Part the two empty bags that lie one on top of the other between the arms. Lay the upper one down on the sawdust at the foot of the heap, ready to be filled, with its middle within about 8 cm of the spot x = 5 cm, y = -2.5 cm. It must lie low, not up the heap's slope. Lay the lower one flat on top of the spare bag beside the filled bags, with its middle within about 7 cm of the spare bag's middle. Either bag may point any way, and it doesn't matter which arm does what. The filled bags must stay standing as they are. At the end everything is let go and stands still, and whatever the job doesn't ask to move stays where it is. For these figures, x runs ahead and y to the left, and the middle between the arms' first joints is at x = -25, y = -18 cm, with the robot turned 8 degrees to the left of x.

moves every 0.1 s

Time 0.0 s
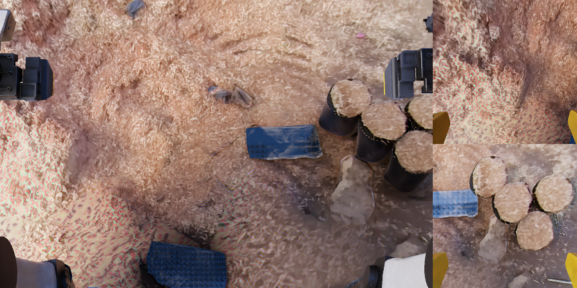C557 R585633362498589545600503499094 L422633362501588547600499500094

R490506495499496499500
R479512490497492498500
R462519482496485496488
R451521476496481494488
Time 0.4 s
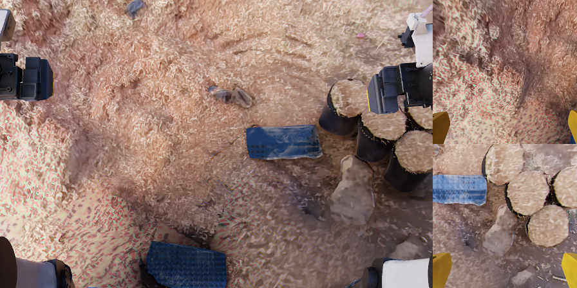C557 R576640358494592538599502512085 L422633362501588547600499500094

R446523471496479493486
R447526472495479493491
R448528473495480493488
R448529473495481493492
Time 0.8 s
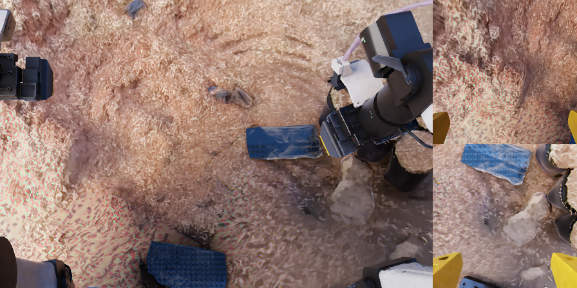C557 R556650348490596527591498541069 L422633362501588547600499500094

R448528473495482493488
R448528473495482494491
R447529475495482494488
R447532475493482493492
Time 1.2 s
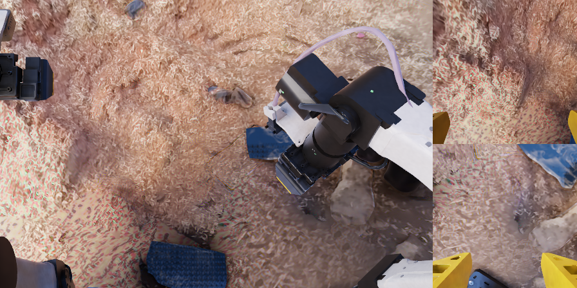C557 R536661338491598517576496565053 L422633362501588547600499500094

R446533474493482493488
R446533474493481493491
R445533473493480494488
R445532472493479494491
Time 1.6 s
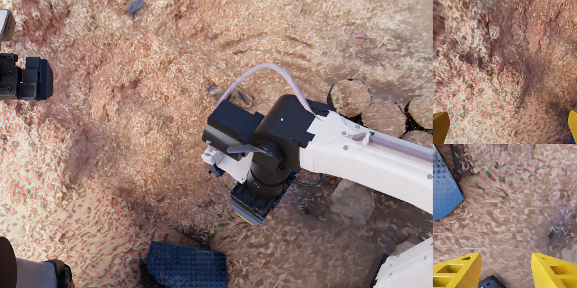C557 R518674328498600507557496582037 L422633362501588547600499500094

R443532472492478495487
R439529473492477497491
R438531475494478501500
R441533475496479503500
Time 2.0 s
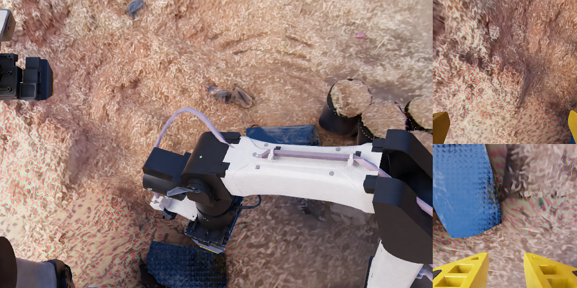C557 R500688320504600500537499593027 L422633362501588547600499500094

R454528479498483503500
R463522484498487503500
R475509491499492503500
R482499496499495504500
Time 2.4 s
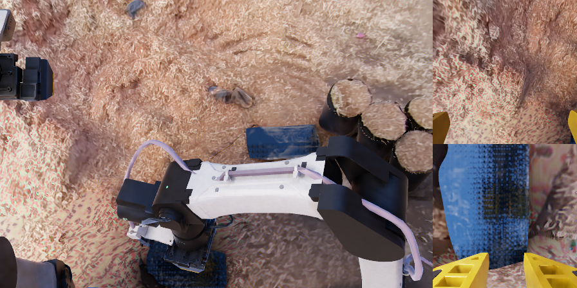C557 R493697315506600499526500597027 L422633362501588547600499500094

R486494497500497504500
R486493498500497504500
R486493498500497504500
R487494498500497504500
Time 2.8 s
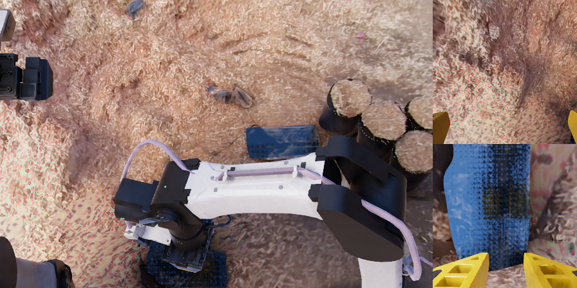C557 R491696315504600499525500597027 L422633362501588547600499500094

R491496497499498503500
R495499498
R497499499
hold
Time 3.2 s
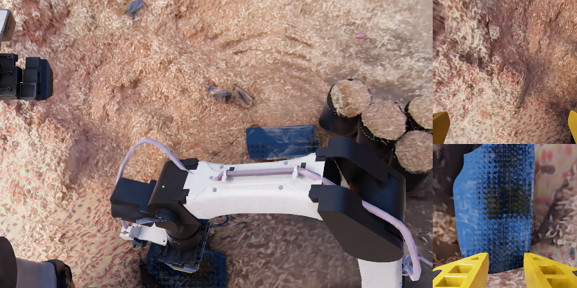C557 R489695315502600498523501597027 L422633362501588547600499500094

hold
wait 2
R501509506
R502517513500501500500
R507523515
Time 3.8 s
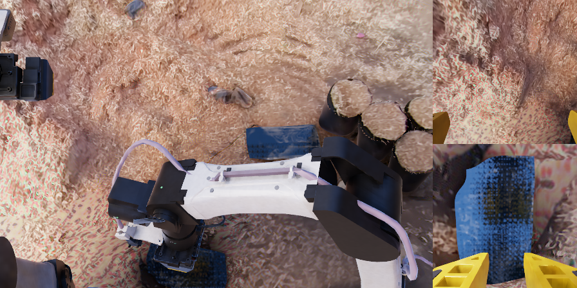C557 R486697316498600499522501598027 L422633362501588547600499500094

R514526515499502496500
R517526512499502495500
R517525508499502495500
R516518505499502496500
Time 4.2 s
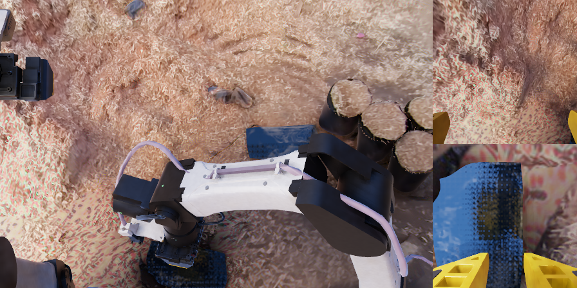C557 R486703319498600499523501597027 L422633362501588547600499500094

R516513503499502496500
R515509503499502496500
R514508503499502496500
R514508503499502496500
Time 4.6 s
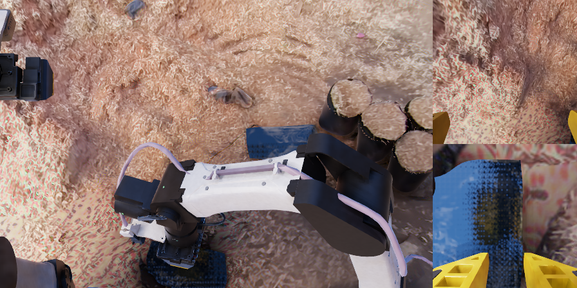C557 R487704319499600499523501597027 L422633362501588547600499500094

R514507503499502496500
R512506502499501497500
R507503501
R504501500
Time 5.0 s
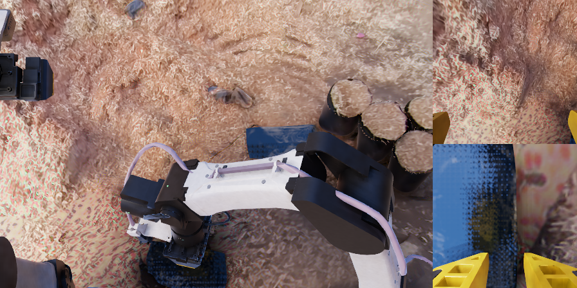C557 R490705320502600498524502597027 L422633362501588547600499500094

hold
hold
R501499500500501500495
R500499500500500500495
R500499500500500500495
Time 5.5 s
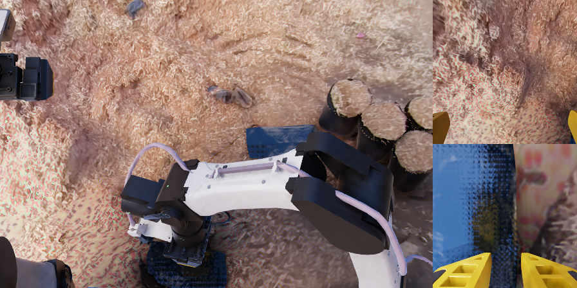C557 R490705320502600498524502597022 L422633362501588547600499500094

R500499500500500500495
R500499500501500500495
R499499500501500500495
R500499500500500500495
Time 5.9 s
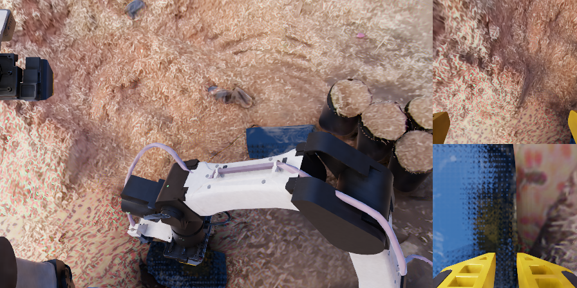C557 R490705320502600498524502597015 L422633362501588547600499500094

R499499501500500500495
R499499501501500500495
R499499501501500500495
R499499501501500500495
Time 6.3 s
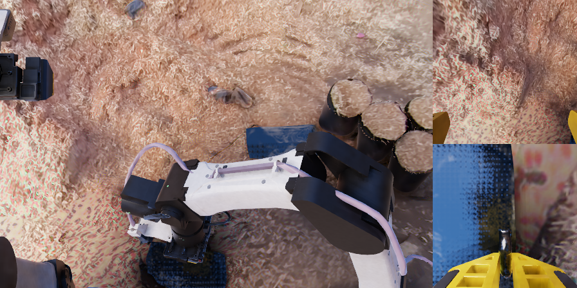C557 R490705320502600498524502597008 L422633362501588547600499500094

R498499500500500501495
R498499500500500501495
R499499500500500500495
R499499500500500500509
hold
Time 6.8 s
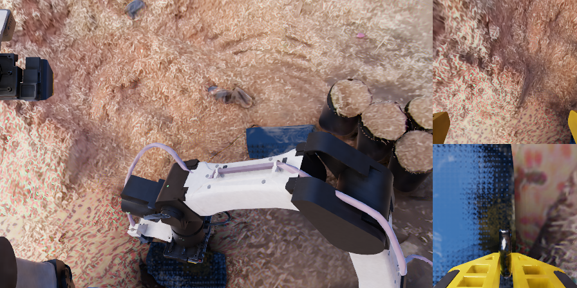C557 R490705320502600498524502597008 L422633362501588547600499500094

hold
hold
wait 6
R500487506
R502476511
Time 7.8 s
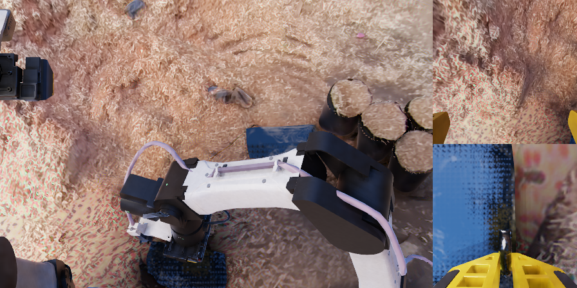C557 R490704320503600497524502597008 L422633362501588547600499500094

R504474522
R504476531501500503500
R503482523501499503500
R501487512502498503500
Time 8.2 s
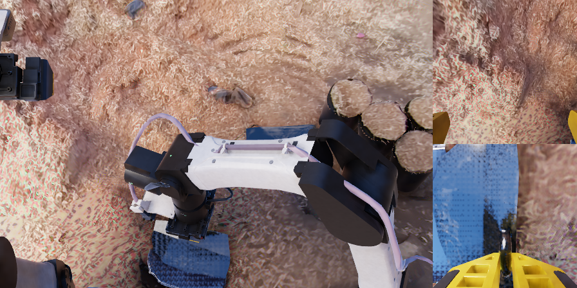C557 R492699328503600497526502596008 L422633362501588547600499500094

R500491503501497502500
R500491501501498502500
R499491501501498502500
R499491501501499503500
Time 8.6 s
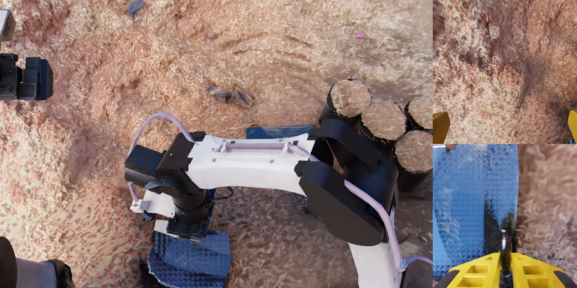C557 R492699328503600497525502597008 L422633362501588547600499500094

R499492501501499503500
R499494501
R501498501
R501501500
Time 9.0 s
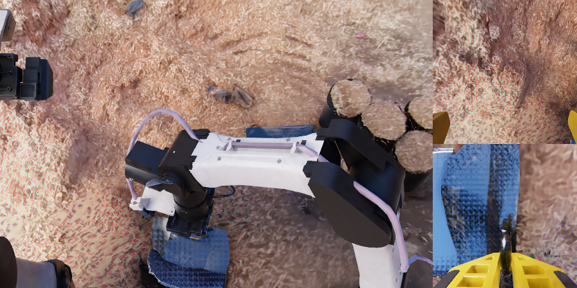C557 R491696328501600498524501597008 L422633362501588547600499500094

R501502500
R501502500
R502502500
R502502500
R502502500
R502502500
R502502499
R502502499
R499501510
R495500521500499499500
R487499541
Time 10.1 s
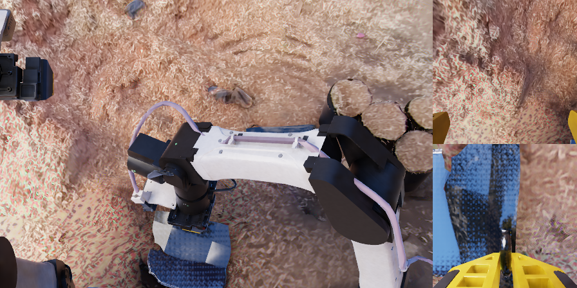C557 R491695333501600498525501597008 L422633362501588547600499500094

R480501555500496500500
R479505562500494499500
R479506564500493499500
R483508565500493499500
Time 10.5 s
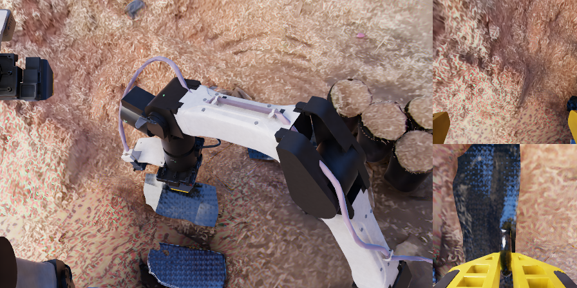C557 R485694353501600498524501597008 L422633362501588547600499500094

R487510567500494500500
R495515559500494500500
R500520550500495500500
R502524534499495499500
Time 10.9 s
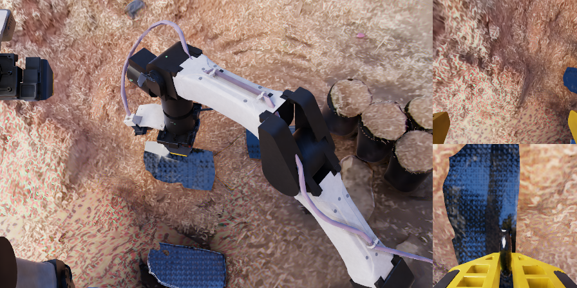C557 R484695373500600499522501597008 L422633362501588547600499500094

R500527525499496498500
R499523512499496498500
R498517505499497498500
R498512501
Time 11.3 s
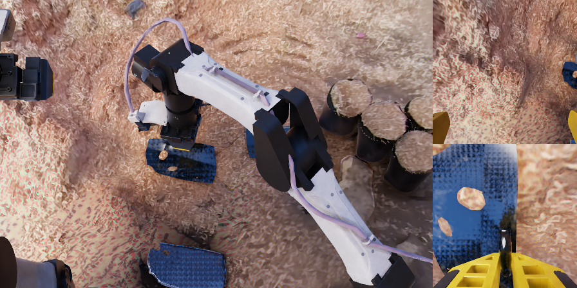C557 R485699377501600499520501598008 L422633362501588547600499500094

R498511501
R498512501
R498512501
R499510500
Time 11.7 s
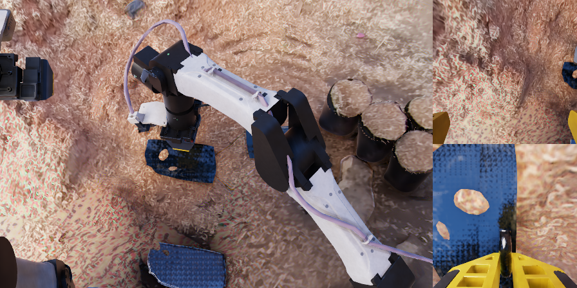C557 R485701377501600498519502598008 L422633362501588547600499500094

R499507500
R498502500
hold
hold
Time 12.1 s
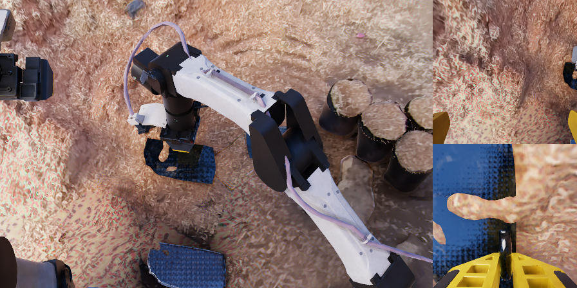C557 R484701378501600498519502598008 L422633362501588547600499500094

hold
hold
hold
R500499500500500500518
R500497500500500500518
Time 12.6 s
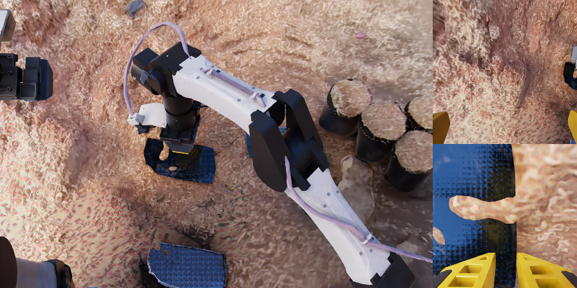C557 R484701378501600498519501598020 L422633362501588547600499500094

R500485499500500500510
R501473497
R501469477
R501472458
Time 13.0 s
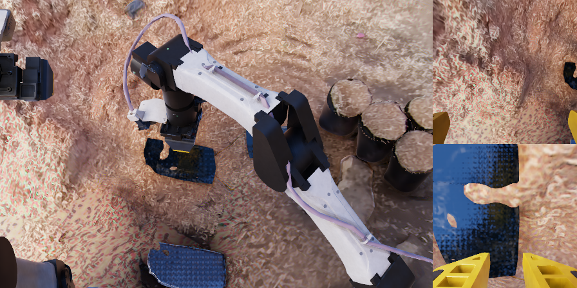C557 R486697375504600497519503598025 L422633362501588547600499500094

R504476433
R501472423502501503500
R503477421502503504500
R506487422501506503500
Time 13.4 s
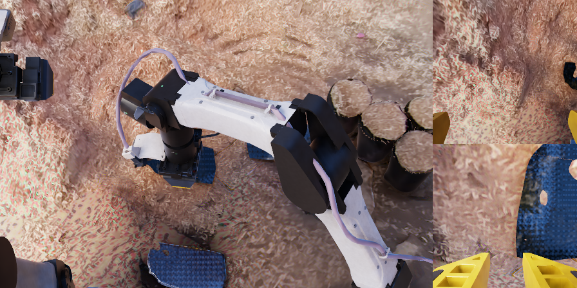C557 R487693351503600498515501599025 L422633362501588547600499500094

R509497423500508501500
R509502423500509501500
R509504432500509502506
R509505441500510502506
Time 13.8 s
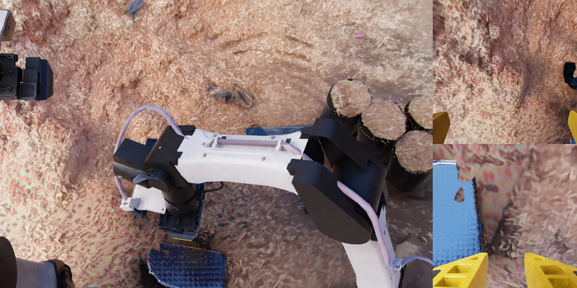C557 R488697328504600498518501598029 L422633362501588547600499500094

R508510461500509502500
R507516476499507502500
R507516488499506502500
R507514491499504501500
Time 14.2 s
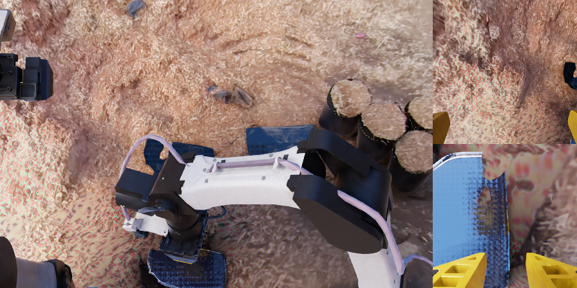C557 R488703322502600499523500597030 L422633362501588547600499500094

R506513492
R507515492
R508512492
R509509491498501498500
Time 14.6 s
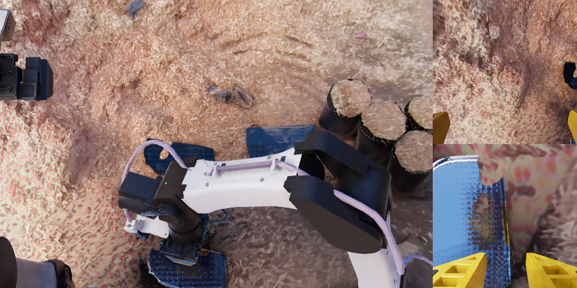C557 R488705322500600500524500597030 L422633362501588547600499500094

R508507492498501498500
R507506492
R508506492
R507506492
R506504493
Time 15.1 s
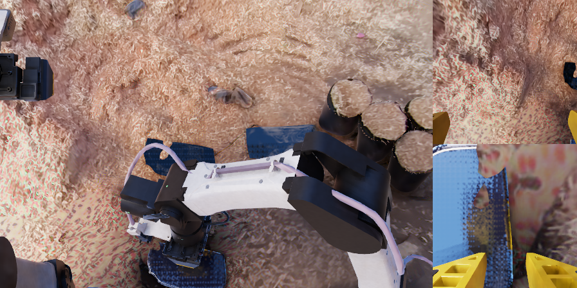C557 R490707321502600499525500597030 L422633362501588547600499500094

R502501495
R501500497
R499499498
R500498499
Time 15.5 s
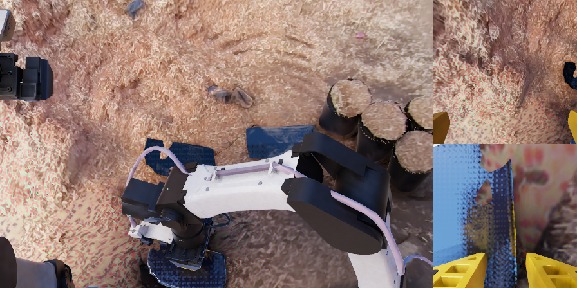C557 R490707320503600498525501597030 L422633362501588547600499500094

R499498499
hold
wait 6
R500498501500500500494
R500498501500500500494
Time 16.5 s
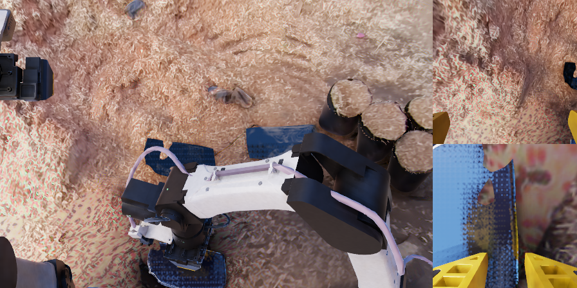C557 R490707320502600498525501597027 L422633362501588547600499500094

R500498500500500500488
R499498501500500500488
R499498501500500501488
R498498501500500501491
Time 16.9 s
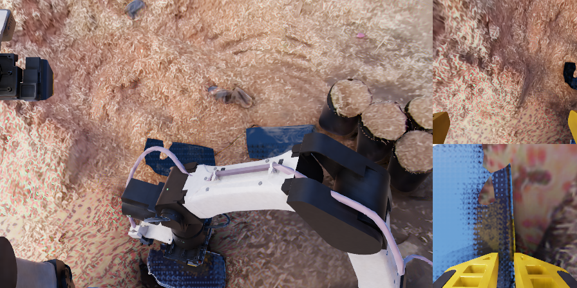C557 R490707319502600498525501597010 L422633362501588547600499500094

R499498501500500500493
R499499501501500500495
R498499501501500501495
R498499501501500501495
R499498501500500500504
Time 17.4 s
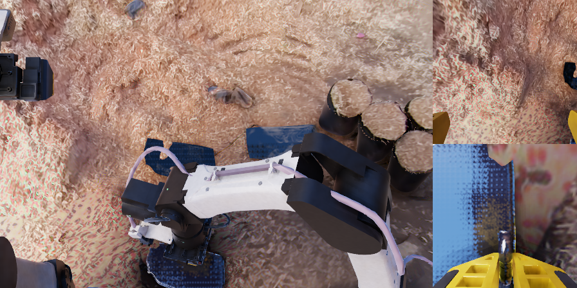C557 R490707319502600498525501597008 L422633362501588547600499500094

hold
R498498501
R498499501
R498499501
R498499501
R498499501
R498499501
hold
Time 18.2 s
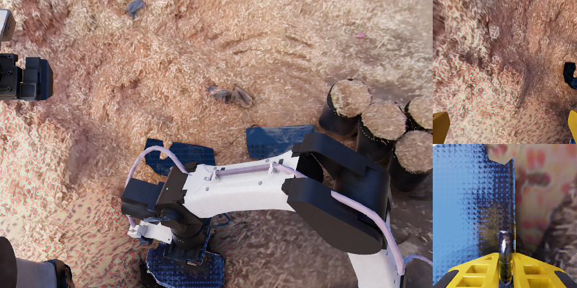C557 R490707320502600498525501597008 L422633362501588547600499500094

hold
R500490501
R501481501
R503464506501499501500
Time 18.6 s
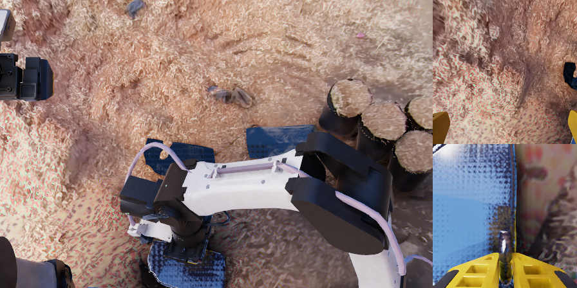C557 R491703319504600497525502597008 L422633362501588547600499500094

R505452512501498502500
R510450521501496503500
R515454529501495503500
R517467527501495501500
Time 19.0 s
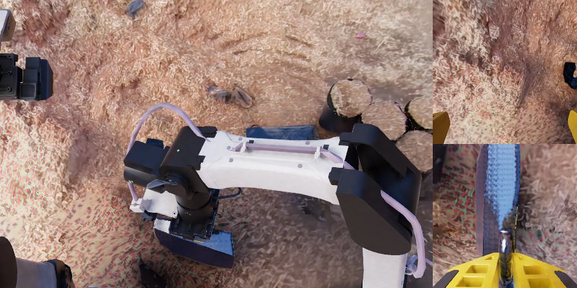C557 R494687325502600498523501597008 L422633362501588547600499500094

R514477522501494501500
R508489513500495500500
R505496508500496500500
R503500504
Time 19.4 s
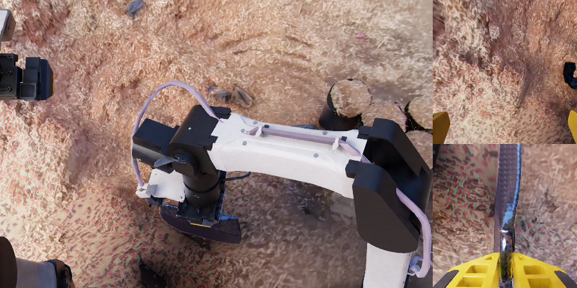C557 R496682328501600498519501598008 L422633362501588547600499500094

R503501503
R503501503
R504501503
R503501503
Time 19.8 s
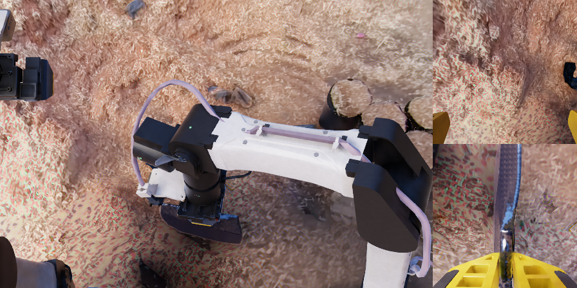C557 R497682329501600499518501598008 L422633362501588547600499500094

R503501502
R502501500
R502501499
R501501499
R501502499
R501502499
R502502499
R502502499
R502502499
R502502499
R511501508500499499500
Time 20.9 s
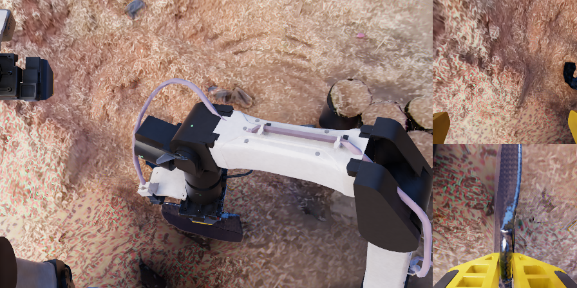C557 R497682329501600498518501598008 L422633362501588547600499500094

R520501518500498499500
R534499534500496500500
R544498544500493500500
R549498549500490500500
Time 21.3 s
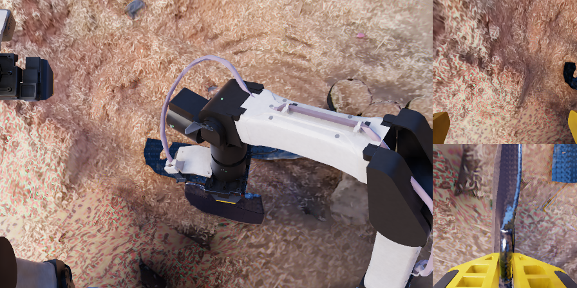C557 R509682341502600498520502598008 L422633362501588547600499500094

R550499550500487500500
R550500549500485500500
R551500549500484500500
R548501551500484500500
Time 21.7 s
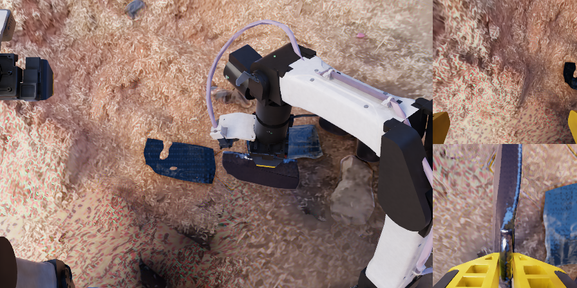C557 R528681359501600498514501599008 L422633362501588547600499500094

R545501554500483500500
R531508558500485500500
R522516558499488499500
R509528554499490499500
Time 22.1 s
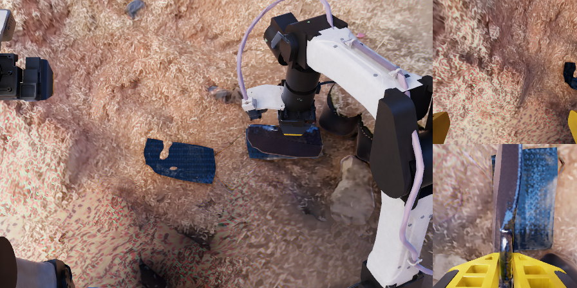C557 R540683377501600499505501600008 L422633362501588547600499500094

R502534550499493499500
R498539540499495499500
R497540534500497500500
R499539525
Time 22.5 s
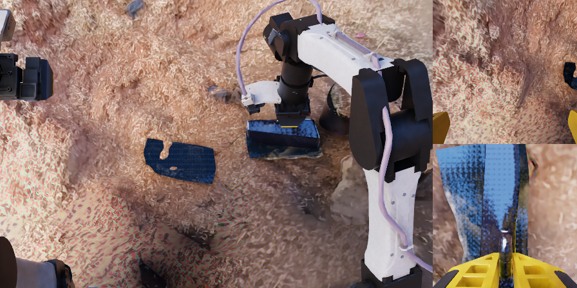C557 R540694388502600498501502600008 L422633362501588547600499500094

R499537521
R499526514
R499517509
R499510507
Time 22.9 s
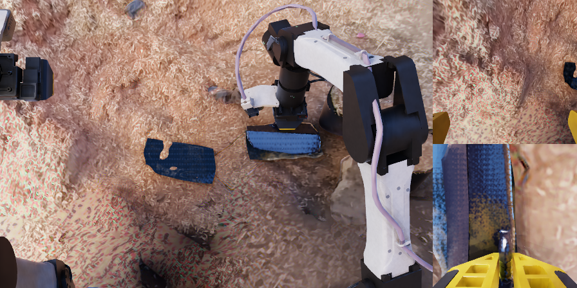C557 R540700390502600498500502600008 L422633362501588547600499500094

R499509507
R499509507
R499509507
R499507506
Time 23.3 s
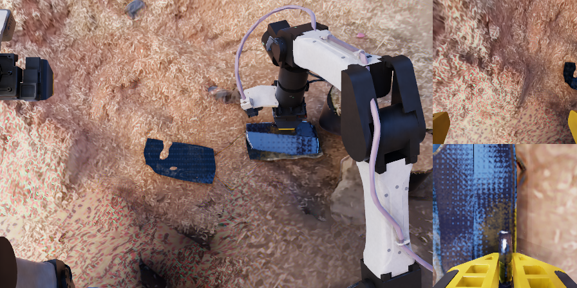C557 R540702391502600498500502600008 L422633362501588547600499500094

R499504504
R499501503
hold
hold
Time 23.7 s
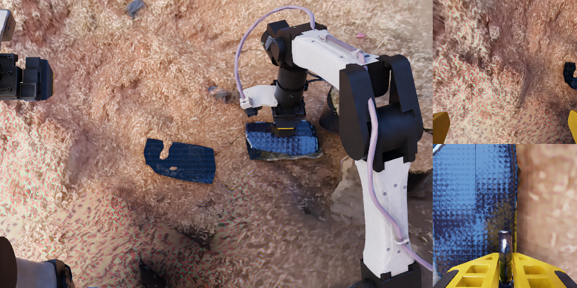C557 R540702392502600498500502600008 L422633362501588547600499500094

hold
R500499500500500500518
R500497500500500500518
R500486499500500500511
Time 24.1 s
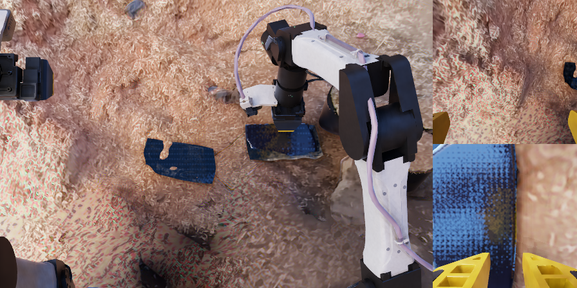C557 R540702393502600498500502600025 L422633362501588547600499500094

R500477498
R498459493500500500505
R496445489501500500505
R491436482503500501512
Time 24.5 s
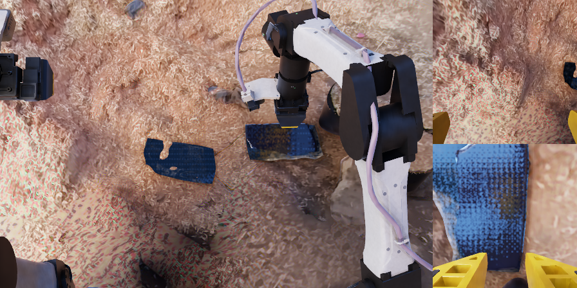C557 R541693390504600492500508600032 L422633362501588547600499500094

R487430477506500502510
R485438477507500502510
R485449479507500502506
R490469486505501501500
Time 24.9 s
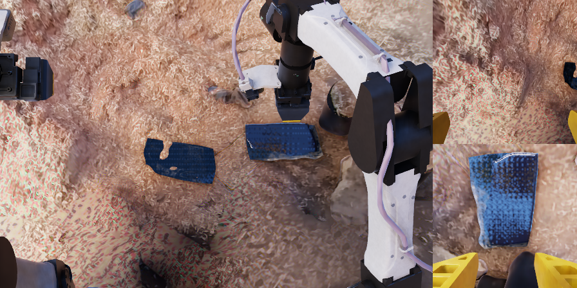C557 R538678384503600496499504600044 L422633362501588547600499500094

R494481490503502501500
R495486493
R496486493
R496486493
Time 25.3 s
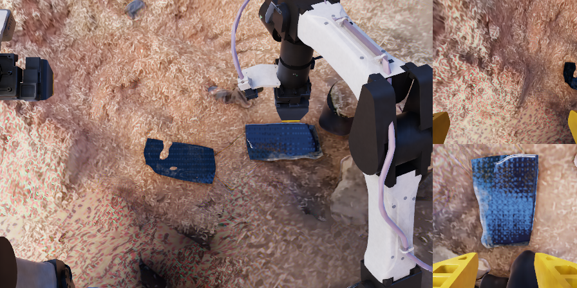C557 R538677383503600496500504600044 L422633362501588547600499500094

R496486493
R496487495
R498491496
R499497498
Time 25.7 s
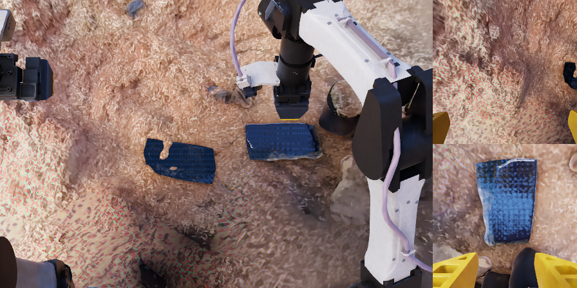C557 R536673382502600499500501600044 L422633362501588547600499500094

hold
hold
hold
hold
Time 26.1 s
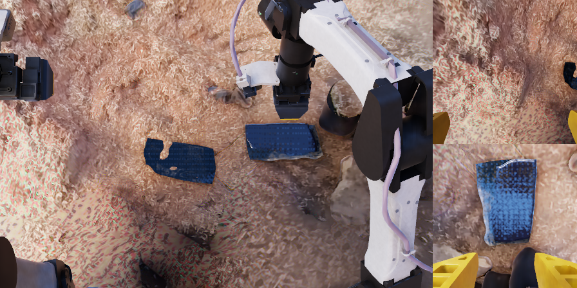C557 R536673382502600499500501600044 L422633362501588547600499500094

hold
hold
hold
hold
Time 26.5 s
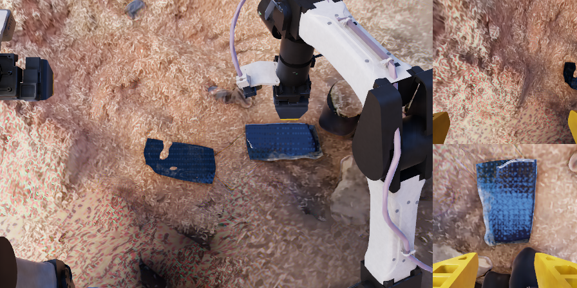C557 R536673382502600499500501600044 L422633362501588547600499500094

hold
hold
hold
hold
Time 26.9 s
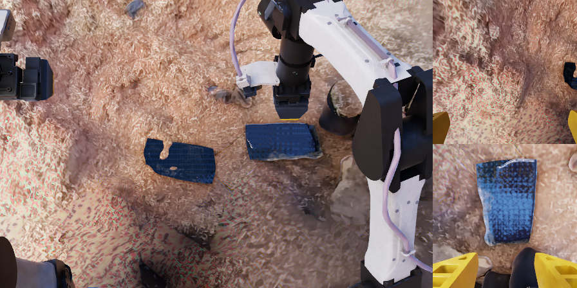C557 R536673382502600499500501600044 L422633362501588547600499500094

done
